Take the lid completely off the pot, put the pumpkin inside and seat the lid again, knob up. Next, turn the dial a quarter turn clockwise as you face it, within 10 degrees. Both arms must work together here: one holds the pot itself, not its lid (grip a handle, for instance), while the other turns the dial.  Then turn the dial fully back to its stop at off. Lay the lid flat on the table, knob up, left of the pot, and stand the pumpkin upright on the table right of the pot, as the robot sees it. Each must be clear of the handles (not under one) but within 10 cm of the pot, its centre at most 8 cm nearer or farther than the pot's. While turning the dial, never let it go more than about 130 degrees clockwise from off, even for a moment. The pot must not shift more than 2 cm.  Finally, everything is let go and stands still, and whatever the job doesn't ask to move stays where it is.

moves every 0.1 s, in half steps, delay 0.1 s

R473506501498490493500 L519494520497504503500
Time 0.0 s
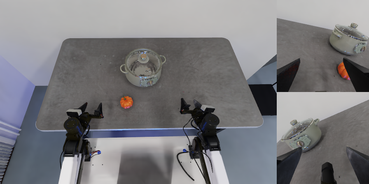C561 R567690338476521595588546512088 L440691333524524594594471483088

R444514501495482486500 L539488540494508507500
R414518504494472476500 L555472558497510512500
R399518506496466470500 L560460570501508513500
R386516506499462466500 L574458584498512516500
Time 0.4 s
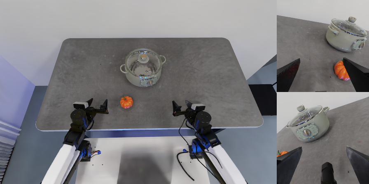C561 R551696338461533586590536527088 L450691342529534589595476478088

R382514507500462469500 L584458593495514517500
R375514510498460468500 L595458600493518519500
R371516510498456468500 L599464601490520520500
R365520509497454466500 L601468600488520522500
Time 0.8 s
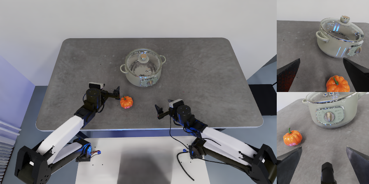C561 R529701338449546572586520548088 L466684359534542584594484471088

R362526504495452465500 L600474598485520523500
R367528501492452467500 L597478595485520525500
R376534498490454466500 L596484590485522525500
R405530497493464471500 L590488580484520522500
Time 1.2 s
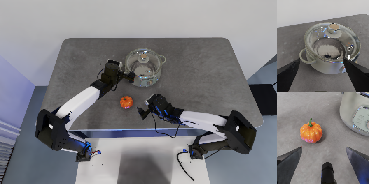C561 R503706340441561553570506571088 L485676380537553576592493460088

R433526494494472478500 L584492573484520521500
R469518498497484487500 L564500555485516517500
R490510497500492494500 L551506543488514515500
R499506498 L528510520491508510500
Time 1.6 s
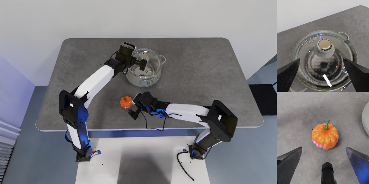C561 R492710339442570542558500581088 L500672396539563568587499451088

L512514503494504507500
L505514497
L506512500
L508512500
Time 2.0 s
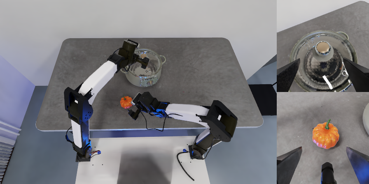C561 R491710339442570541558500581088 L501672396538565566587500450088

L506512500
L504508501
hold
hold
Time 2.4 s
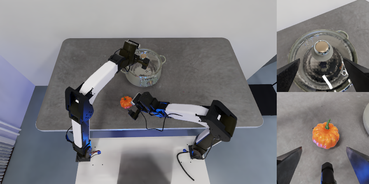C561 R491710339442570541558500582088 L502674396538566565586501449088

hold
hold
hold
R483518518 L513514520500500500479
R466536534 L526528540500500500479
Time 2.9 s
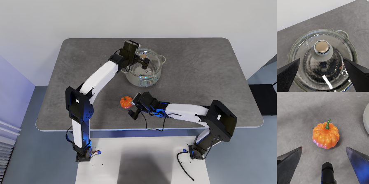C561 R490711340442570541558500582088 L503674397538565565586501449080

R457548542 L532544550500500500485
R451550543 L531548552501500498495
R458540532 L524536542
R469530523 L518526534
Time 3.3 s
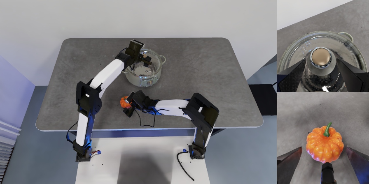C561 R482722347443571541558499582088 L509684406538566565586501449065

R482512514499500502460 L509508519502500499460
R494504507499500502460 L502500509502500499460
R499500502499500502460 L499498504500500500460
R502502501499502502460 L501498502501500498460
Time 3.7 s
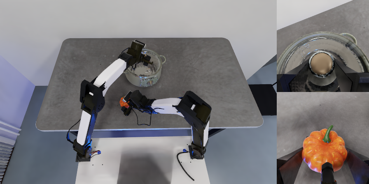C561 R480723349442571541558500582076 L510685408538566565586501449045

R502502501499502502460 L501496502501500498460
R502502501500500500460 L501496502501500498460
hold
hold
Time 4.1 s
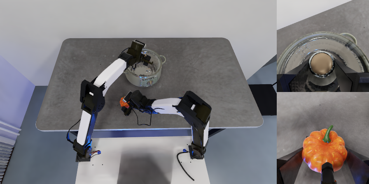C561 R480723349442570541558500582076 L510685409538566565586501449045

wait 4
L498468499
L496440499
L467436491502496499490
L442434486509492498490
L399446475511488497490
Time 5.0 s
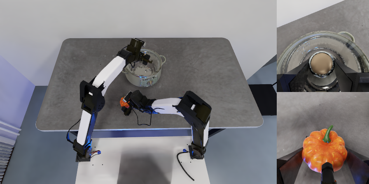C561 R480723349442570541558500582076 L507682406537570561586499449045

L367452470513482497490
L355456469513482497490
L355456471516482496490
L362456467516484496490
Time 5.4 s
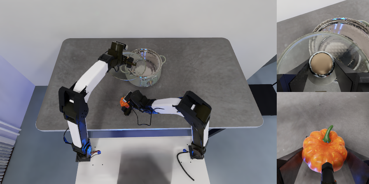C561 R480723349442570541558500582076 L480681398529571564591499459045

L364458465516486496490
L366460466515486498490
L370464467515486500490
L401466475515492500490
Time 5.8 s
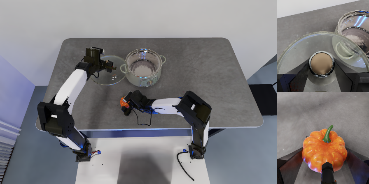C561 R480723349442570541558500582076 L452679389523570568595498470045

L430466483515496500490
R499472502 L472468495513502499490
R499442502 L495468503513502499490
R502402521500508500490 L507468506513504499490
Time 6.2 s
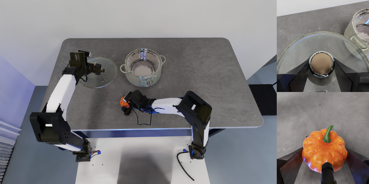C561 R480719349442571541558500582076 L440679385519569569597499474045

R508384539500514500490 L504470507512502501490
R522386564499520498490 L504470507512502501490
R533394577497524497490 L502470507512502501490
R543410594497526495490 L502474507510500501490
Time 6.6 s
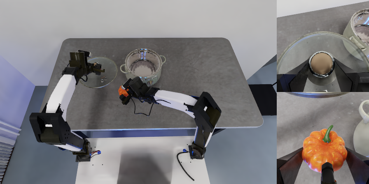C561 R481696361446569548566500575076 L440677385520568571596499473045

R546420604497526495490 L501484504506500500490
R552444616497526495490 L499492502
R553458618495526495490 L499494502
R556478623495524496490 L499496502
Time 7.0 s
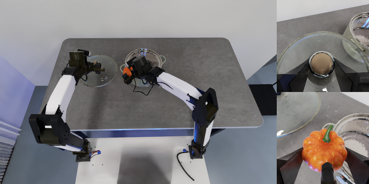C561 R488683381454569556577500564076 L440675385520566572596500473045

R556490623497522497490 L499496502
R552514614497518497490
R547528602497516497490
R531560569496510499490
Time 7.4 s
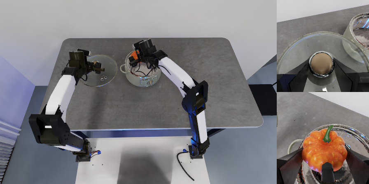C561 R499681406463570562586500551076 L440675386520566572596500473045

R520584543498506499490
R503598519
R495602509
R495582505
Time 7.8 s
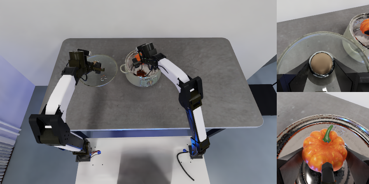C561 R503699413466572561588500548076 L440675386520566573596500473045

R496562507
R496540507
R496530505
R498516501
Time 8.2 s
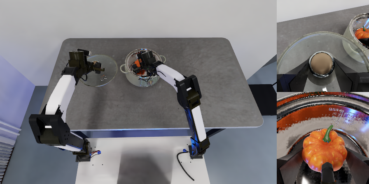C561 R503712413466571562588500548076 L440675386520566573596500473045

R499506502
R500506500
R501506498
R501506498
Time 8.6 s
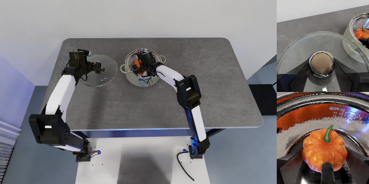C561 R502712414465570563588500548076 L440675386520566573596500473045

R501506498
R501506498
R501506498
R500504500
R500504500
R501504498
R501504498
R501504498
R501504498
R501504498498500499514
R501504498498500499513
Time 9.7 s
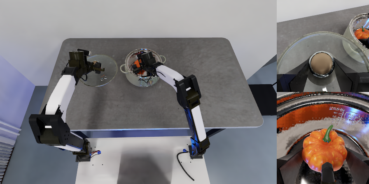C561 R502712414465570563588500548077 L440675386520566573596500473045

R501502498498500499511
R499490504
R496484505
R496486505
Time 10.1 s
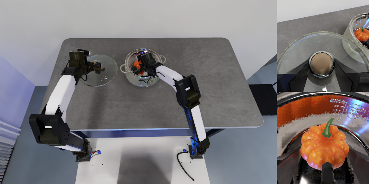C561 R503714413466572561588500548088 L440675386520566573596500473045

R499488504
R499462502
R499436502
R501400498
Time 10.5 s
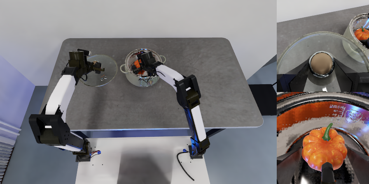C561 R502710414466571562588500548088 L440675386520566573596500473045

R503382490500500500500
R514400464504502501495
R520424443508502502495
R525456430515504506490
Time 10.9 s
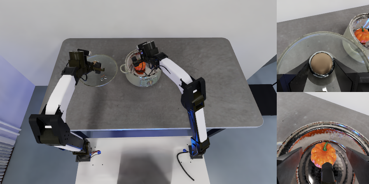C561 R503688410464568564588500548085 L440675386520566573596500473045

R527468422522506510493
R530480421528508512488 L526500509500504500490
R528484421531510515491 L552500516500506500490
R530498419533510515486 L596502528498512499490
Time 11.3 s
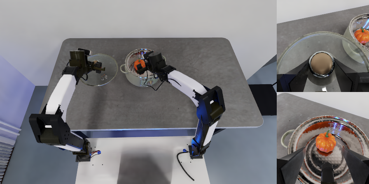C561 R509684394463557573589499546071 L443674387520565573596501472045

R533508418535510518490 L619506536498512499490
R533522424533510517486 L632508540498514499490
R529528431533510517491 L630508541498512499490
R524534440531510517489 L629508543498512501490
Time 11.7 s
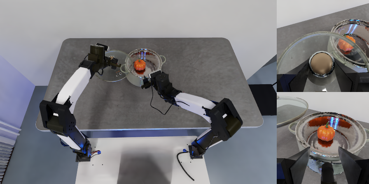C561 R516691375463537585591498541052 L469674396529565571592501462045

R522536448529508516493 L630510541498512501490
R520536458525508513491 L628514539496512501490
R518538463524508513494 L628516539495512503490
R516532471520506510493 L611518532495510503490
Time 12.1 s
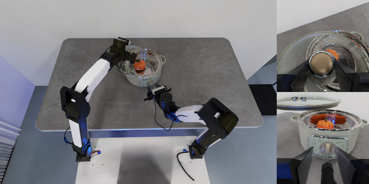C561 R519700366464524590593499538041 L493673404536564568589500454045

R515528475518506509500 L595522526495508503490
R510510486512504508500 L554540515495504505490
R507496496507502504500 L523556508496500505490
R504492499 L501554504496498505490
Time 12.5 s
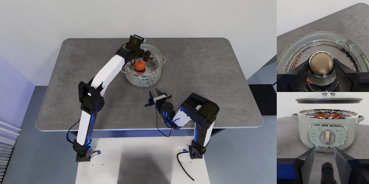C561 R521705362464513593593501536036 L510678408540565564585499448045

R504502499 L498544506
R504504499 L499536504
R504504499 L499534504
R502504499 L498526501
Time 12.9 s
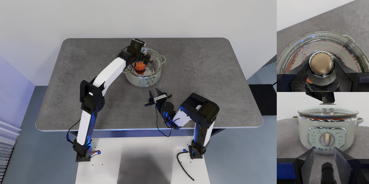C561 R521705362465513593593500536036 L510685409539566564586500448045

L498514501
L498508501
L498508499
L496508499
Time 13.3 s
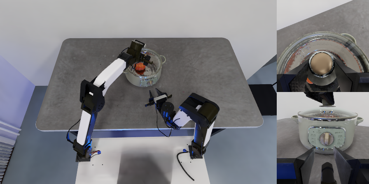C561 R521705362465513593594500535036 L510685409539566565585500448045

L496508499
L498508499
L498508499
L499506498
L499506498
L498506499
L499506498
L499506498
L498504499
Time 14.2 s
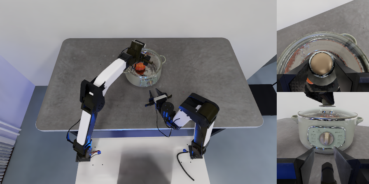C561 R521705362465513593594500535036 L510685409539565565586501448045

L499504498
L499504498
L499504498
L499504498
L499504498
L499504498
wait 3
L498502499498500499522
L498502499498500499522
L500502500500500500519
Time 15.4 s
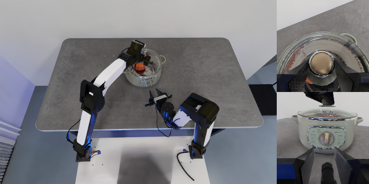C561 R521705362465513593594500535036 L509684409539565566586500449062

L502508499
L502510499
L502508499
L502506499
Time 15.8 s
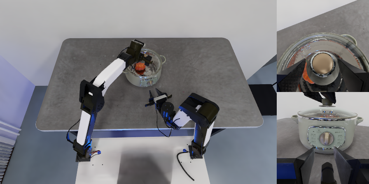C561 R521705362465513593594500535036 L509684409539565566586500449066

L491488481
L479470463
L452454456491498487500
L433452455484496475500
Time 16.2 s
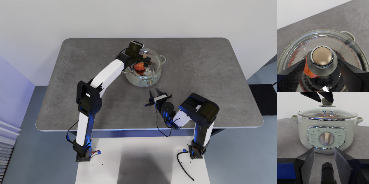C561 R521705362465513593594500535036 L506680403540565564586498448066

L411476461472494459496
L402492465463492446500
L409502467460492440494
L419506470461492438500
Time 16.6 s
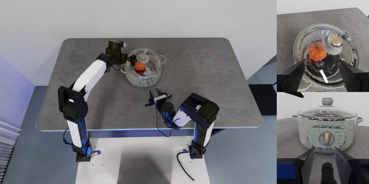C561 R521705362465513593594500535036 L488678397553564555584467457062

L433514473461492438495
L437518479462492436500
L446526483462492436495
L450532484462494436500
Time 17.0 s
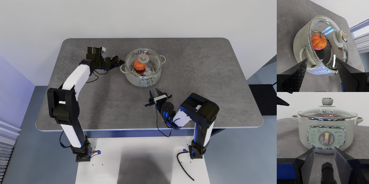C561 R521705362465513593594500535036 L472684392575549544561424480056

L461542491463494438495
L466550495462494440500
L478542498470494450500
L484534500478494459500
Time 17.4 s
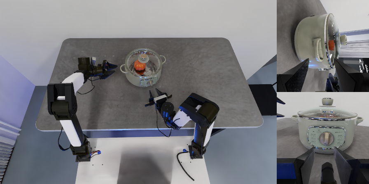C561 R521705362465513593594500535036 L466694391587531539533406502052

L493512502490498477500
L498498501498500491500
L500492500
L498496499
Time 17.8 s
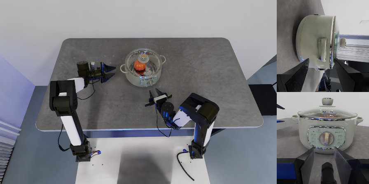C561 R521705362465513593594500535036 L464697391589522539520402510051

L498496499
L498496499
hold
hold
hold
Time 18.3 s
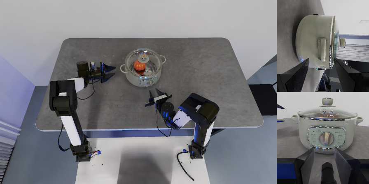C561 R521705362465513593594500535036 L464697391589522539519402510051

hold
R499502518500500500495 L519502505500504500490
R498504537500502500495 L537504510500508500490
R492508545 L549512511498510499493
R486510544498502499500 L549518511496510499500
R486508538 L538516512496506499500
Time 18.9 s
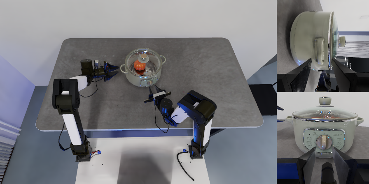C561 R520706369467513593594500533032 L471697393592521534520402507041

R490506530 L530512510498504501500
R495506517500500500469 L516510509498502501460
R498504506500500500469 L507510504498500501460
R496502501500498500483 L502510501498500501475
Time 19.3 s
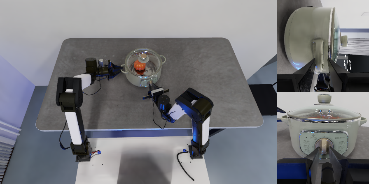C561 R519707374468513594595500532017 L475698395593521531520402508019

R498502501500500500485 L504500499502502499490
R498502501500500500485 L504500499501502498490
R498502501498500499485 L504498499502500499490
L502498499
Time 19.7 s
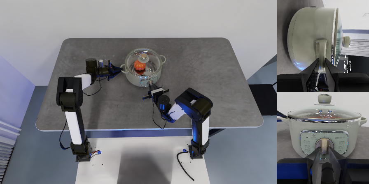C561 R519707374468513594595500532016 L475699395592522532520402509011

hold
hold
hold
R498502499493502519505
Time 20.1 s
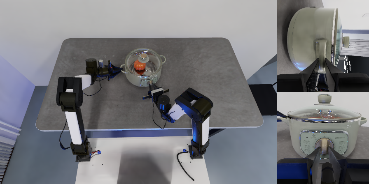C561 R519707374468513594595500532016 L475699395592521532520402508011

R500502500485504539500
R498502501480506559500
R498502501475508568500
R499500502474508574500
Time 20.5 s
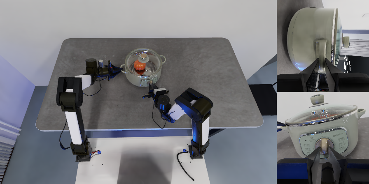C561 R519707374468513594592527528016 L475699395592521532520402508011

R500502500474508574500
R500502500474508574500
R499502502474508574500
R499502502473508576500
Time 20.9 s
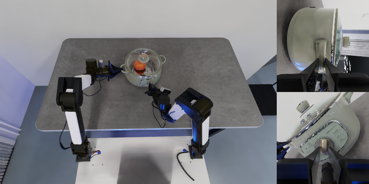C561 R519706374468513594567573513016 L475699395592521532520402508011

R500502500474508574500
R500502500474508574500
R499502502474508574500
R499502502476508564500
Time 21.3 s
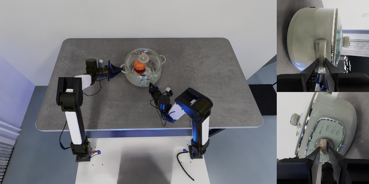C561 R519706374468512594533595499016 L475699395592521532520402508011

R500504500479506554500
R500504500487504532500
R499504502494502513500
hold
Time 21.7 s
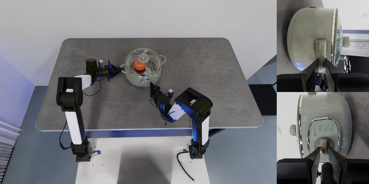C561 R519706374468512594504599488016 L475699395592521532520402508011

hold
hold
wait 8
R500504500506496479500
R500504500512494458500
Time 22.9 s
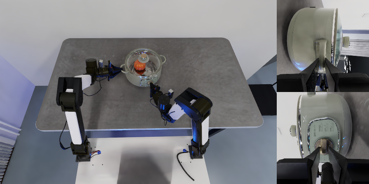C561 R519706374468512594505599489016 L475699395592521532520402508011

R499504502519492437500
R499504502522490425500
R500504500525490422500
R500504500525490422500
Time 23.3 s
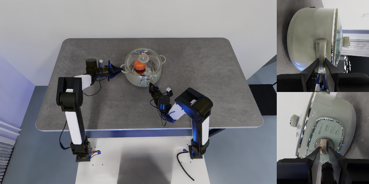C561 R519706374468513594546589504016 L475699395592521532520402508011

R499502502525490422500
R499502502525490422500
R499502502525490422500
R499502502525490422500
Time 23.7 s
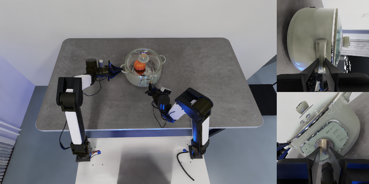C561 R519707374468513594577562518015 L475699395592521532520402508011

R499502502525490422500
R499502502525490422500
R499502502523490430500
R499502502521492439500
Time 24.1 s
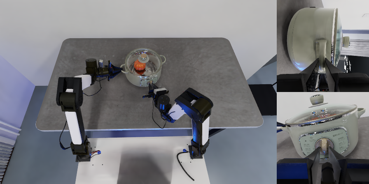C561 R519707374468513594595511531015 L475699395592521532520402508011

R498502501512494464500
R498502501504498485500
R498502501502498492500
R498502501
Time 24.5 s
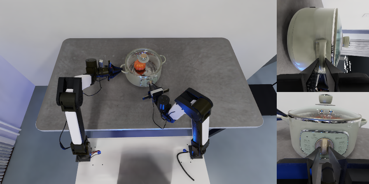C561 R519707374468513594595497532016 L475699395592521532520402508011

R498500501
R499500498499498496514
R502500494499498496505
R508498479500498500505 L502500501498502499532
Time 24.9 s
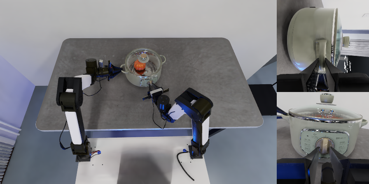C561 R519707374468514594594494533022 L475699395592521532520402508011

R513492466501498502500 L502500501498502499532
R518480463498496501515 L470498496496492501524
R525474468494496500514 L430500498495478505506
R530476489483496495514 L436486497503480513505
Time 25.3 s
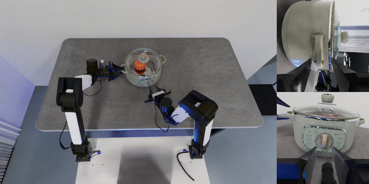C561 R522706368466516593593494536034 L475697392593520530519402506042

R534480511474496491508 L459476497511488522500
R534484520470496490510 L493468494522496539510
R533490517466496489507 L507462498531498552508
R535488518464496488510 L525460500535502561512
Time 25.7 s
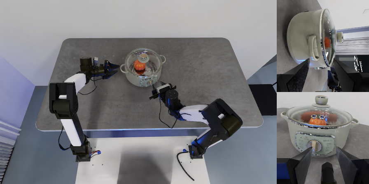C561 R529699371465533588592494539050 L472688390587533537538408491052

R536484520464496488507 L528466503536502566509
R538482521462496486512 L535474508536500566513
R540480521461494485509 L540476513538500566509
R542476522461494485513 L551478520538500566513
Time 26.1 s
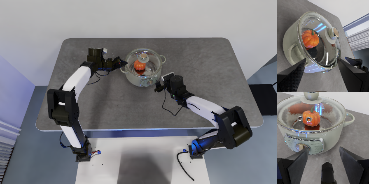C561 R536694377467555577591496542064 L483679390572553544568436465068

R544476522459494485509 L553480525540500567509
R546478523457494484513 L562488529540500567513
R546476523457494484509 L565496534538498566509
R541478517461494485511 L551502533529496553509
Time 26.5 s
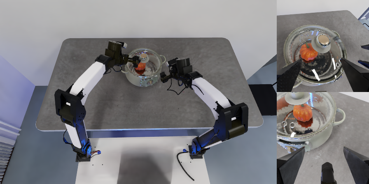C561 R543688383471573562589498545079 L497673393555562556582474449082

R538480512462494486507 L533504530522494541505
R522492502475496491500 L504510522510492525500
R508502494488498497500 L488512515503490513500
R499502496 L480510511498490506500
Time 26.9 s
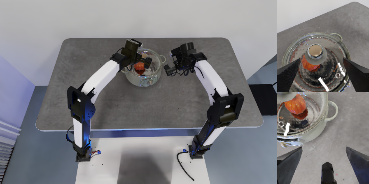C561 R549685386475586545588500548087 L506672396542564564583499445087

R498496501 L482508512499490504500
R497496503 L484510512498492501500
R499496504 L485510510498492501500
R499496502 L487508509498492501500
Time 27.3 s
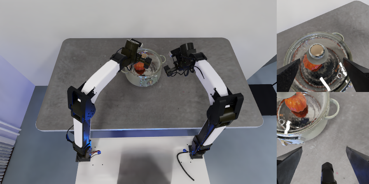C561 R549685386475586545588500548087 L505673397541565564584501446087

L493504504
L495502503
hold
hold
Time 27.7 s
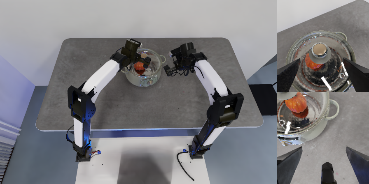C561 R549685386475586545588500548087 L504673397539565565586501448087

hold
hold
L507518519500500500479
L514534539500498500479
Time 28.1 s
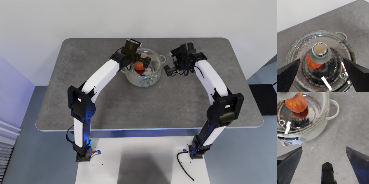C561 R549685386475586545588500548087 L504674399539565565586501448079

L522548549500500500486
L526546550
L524532540
L519524530
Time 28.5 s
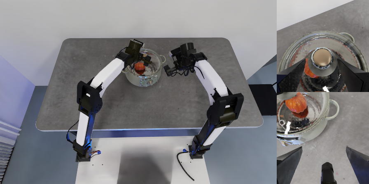C561 R549685386475586545588500548087 L508684408538566565586501449066

L512510516502500499460
L507502506502500499460
L504496501501500498460
L503496503502500499460
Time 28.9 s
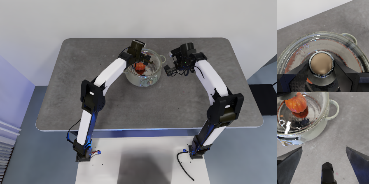C561 R549685386475586545588500548087 L510685409538566565586500449045

L502496501502500499460
L501496502502500499460
L501496502
L501496502
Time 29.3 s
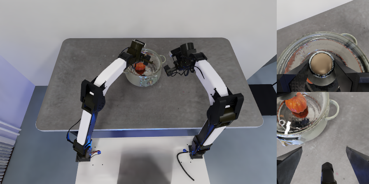C561 R549685386475586545588500548087 L510685409538566565586500449045

L501496502
L502496501
L502496501
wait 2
L498472499
L496448501
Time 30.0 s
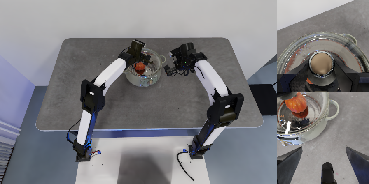C561 R549685386475586545588500548087 L510685409538566565586500449045

L469444500500496500490
L445444504505494497490
L405454505507488496490
L376458508509482496490
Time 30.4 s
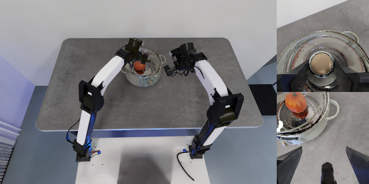C561 R549685386475586545588500548087 L500683408534570563588500453045

L363460508512482495490
L363462508512482495490
L367462508512484495490
L372460507512486495490
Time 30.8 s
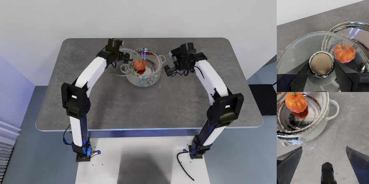C561 R549685386475586545588500548087 L475682408525570567594500465045

L368462506512486495490
L368462506513486497490
R475502514504500501500 L381478505513488497490
R451506528507500504500 L395494505513490497490
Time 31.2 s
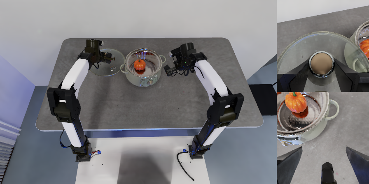C561 R548685387475585546588500548087 L444682407515570570598500479045

R416510550513500506500 L434528507511496497490
R394512562514502508500 L464550509511500499490
R383512574518502509500 L495562511513504497490
R380514575518504509500 L506570516513504497490
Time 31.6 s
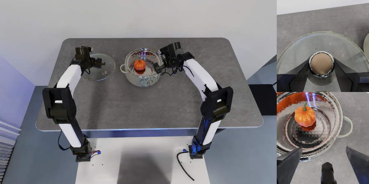C561 R529687397469580552587501550087 L434697405512570570599500484045

R385514572518504509500 L506570516513504497490
R390514568516504509500 L505566518515504498490
R417510554513504506500 L505542520515504498490
R440508540509504505500 L507522521515504498490
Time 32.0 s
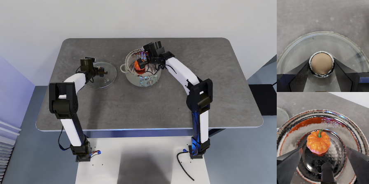C561 R507690409465572560587500550087 L434717404512571570599500483045

R473504524506504502500 L507504521515504498490
R491504512 L506504516511504499490
R500504506 L506500510506504500490
R501506504 L503498505
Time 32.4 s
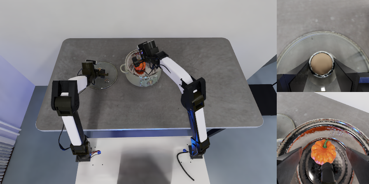C561 R504690411465571562587500549087 L434718407513566574598500483045

R499506504
R499506504
R499506502
hold
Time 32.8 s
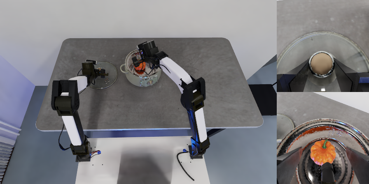C561 R504690412466571562587500549087 L434718407513566574598500483045

hold
hold
R497524503 L502500501500500500527
R494546509 L500500500500500500527
R492566512 L496486482500500500522
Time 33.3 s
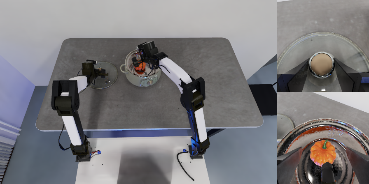C561 R503694412466570562587500549087 L434717408514564576598501481066

R491572512 L494478461496500499505
R492564512 L488454439
R493556511 L486440424494498498500
R495544509 L487432424492498498514
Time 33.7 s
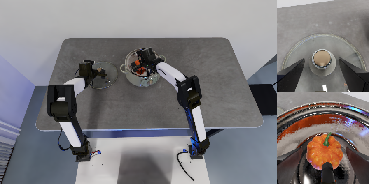C561 R502708414466571562587500549087 L432707399513563577598502482070

R496534507 L490432431492500498514
R499518504499500502460 L490450444492500498512
R502506501500500500460 L494470455492500498506
R502502501500500500460 L498494470490500497500
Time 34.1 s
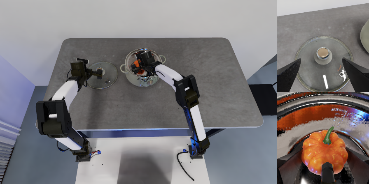C561 R501712415466571562587500548076 L431693390513563577598502481087

R502502501500500500460 L501506482492500498500
R502502501500500500460 L501510490492498498500
R502502501500500500460 L500508492495498496500
L500506492
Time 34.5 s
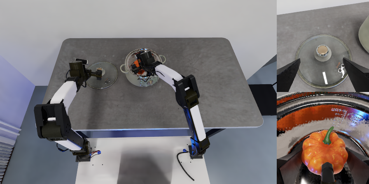C561 R501712415466570562587500548076 L431693389513564576598502481087

L500506492
L500506494
L501504496
hold
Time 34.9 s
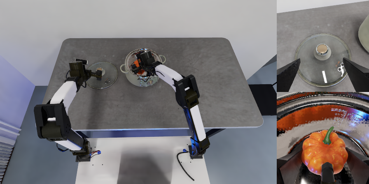C561 R501712415466570562587500548076 L431694388514565575598501481087

hold
hold
hold
R501470498
R501442498
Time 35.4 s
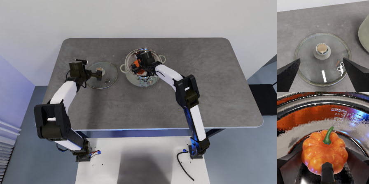C561 R502712415466571562587500548076 L431694388514565575598500482087

R500394500
R499356502
R524372494
R551406487
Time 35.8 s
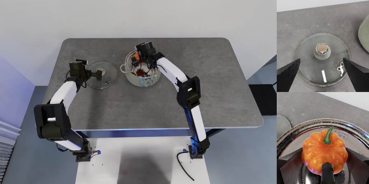C561 R502693416466570563588500548076 L431694388514565575598500482087

R595454486
R620480485498500499490
R636488487
R636488487506500502490
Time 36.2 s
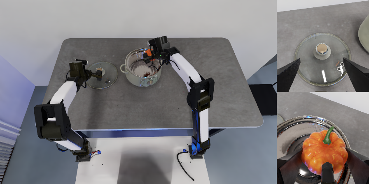C561 R526687413468573560589501546076 L431694388514565575598500482087

R634486487508498502490
R634486489508498502490
R617512490506496502490
R598538491506496502490
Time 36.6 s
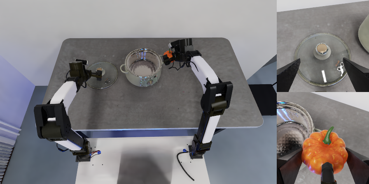C561 R554688410470572562590501543076 L431694388514565575598500482087

R551570495506494502490
R521584499508494502490
R498592506508494502490
R492598508508496502490
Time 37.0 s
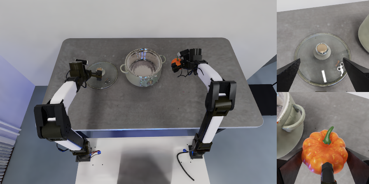C561 R563707407469573561590502544076 L431694388514565575598500482087

R493578511508498502490
R494556513508498502490
R494532513508498500490
R494524509506498502490
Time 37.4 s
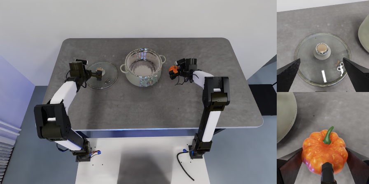C561 R563721408468572561590501544076 L431694388514565575598500482087

R494508507506498502490
R494496507
R495496503
R494496500
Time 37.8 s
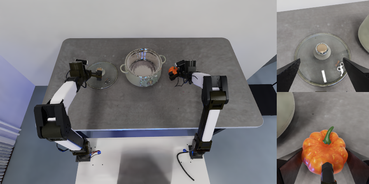C561 R563724408468571563590501545076 L431694388514565575598500482087

R494496500
R494496500
R496496501
R496496501
R496498501
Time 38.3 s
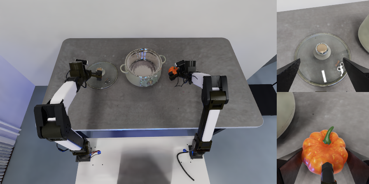C561 R562724408468571563589501545076 L431694388514565575598500482087

hold
hold
hold
hold
R499498502500500500514
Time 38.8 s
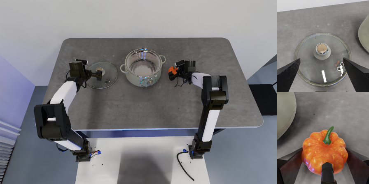C561 R562724408467571563589501545076 L431694388514565575598500482087

R499498502500500500514
R502498501500500500511
hold
hold
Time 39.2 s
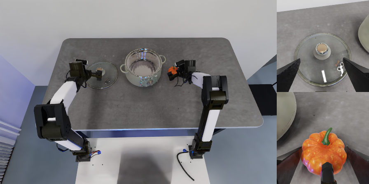C561 R562723409467570563589501545088 L431694388514565575598500482087

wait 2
R508486486
R516470471
R525442455
R530426444
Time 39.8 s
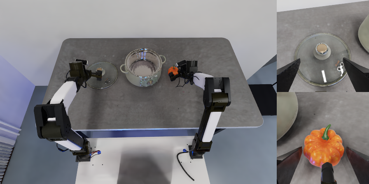C561 R564718404468571563589501545088 L431694388514565575598500482087

R528420443
R522422448
R515440461
R510456470
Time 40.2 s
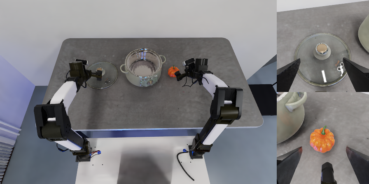C561 R569704396468570564590501545088 L431694388514565575598500482087

R507478483
R502490494
hold
hold
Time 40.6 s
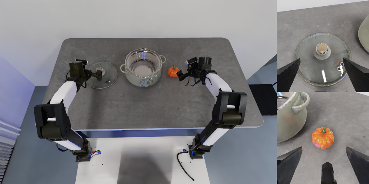C561 R570700393467571563589501545088 L431694388514565575598500482087

hold
hold
hold
hold
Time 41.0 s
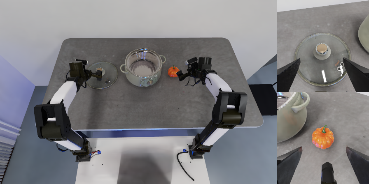C561 R570700393467571563589501545088 L431694388514565575598500482087

hold
hold
hold
hold
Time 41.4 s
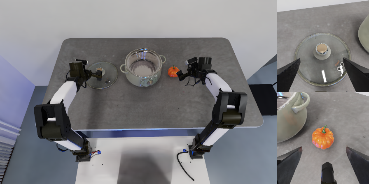C561 R570700393467570563589501545088 L431694388514565575598500482087

hold
hold
hold
hold
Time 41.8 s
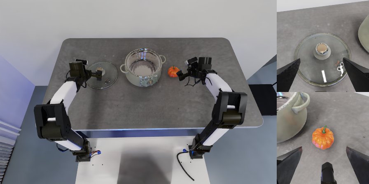C561 R570700393467570563589501545088 L431694388514565575598500482087

done
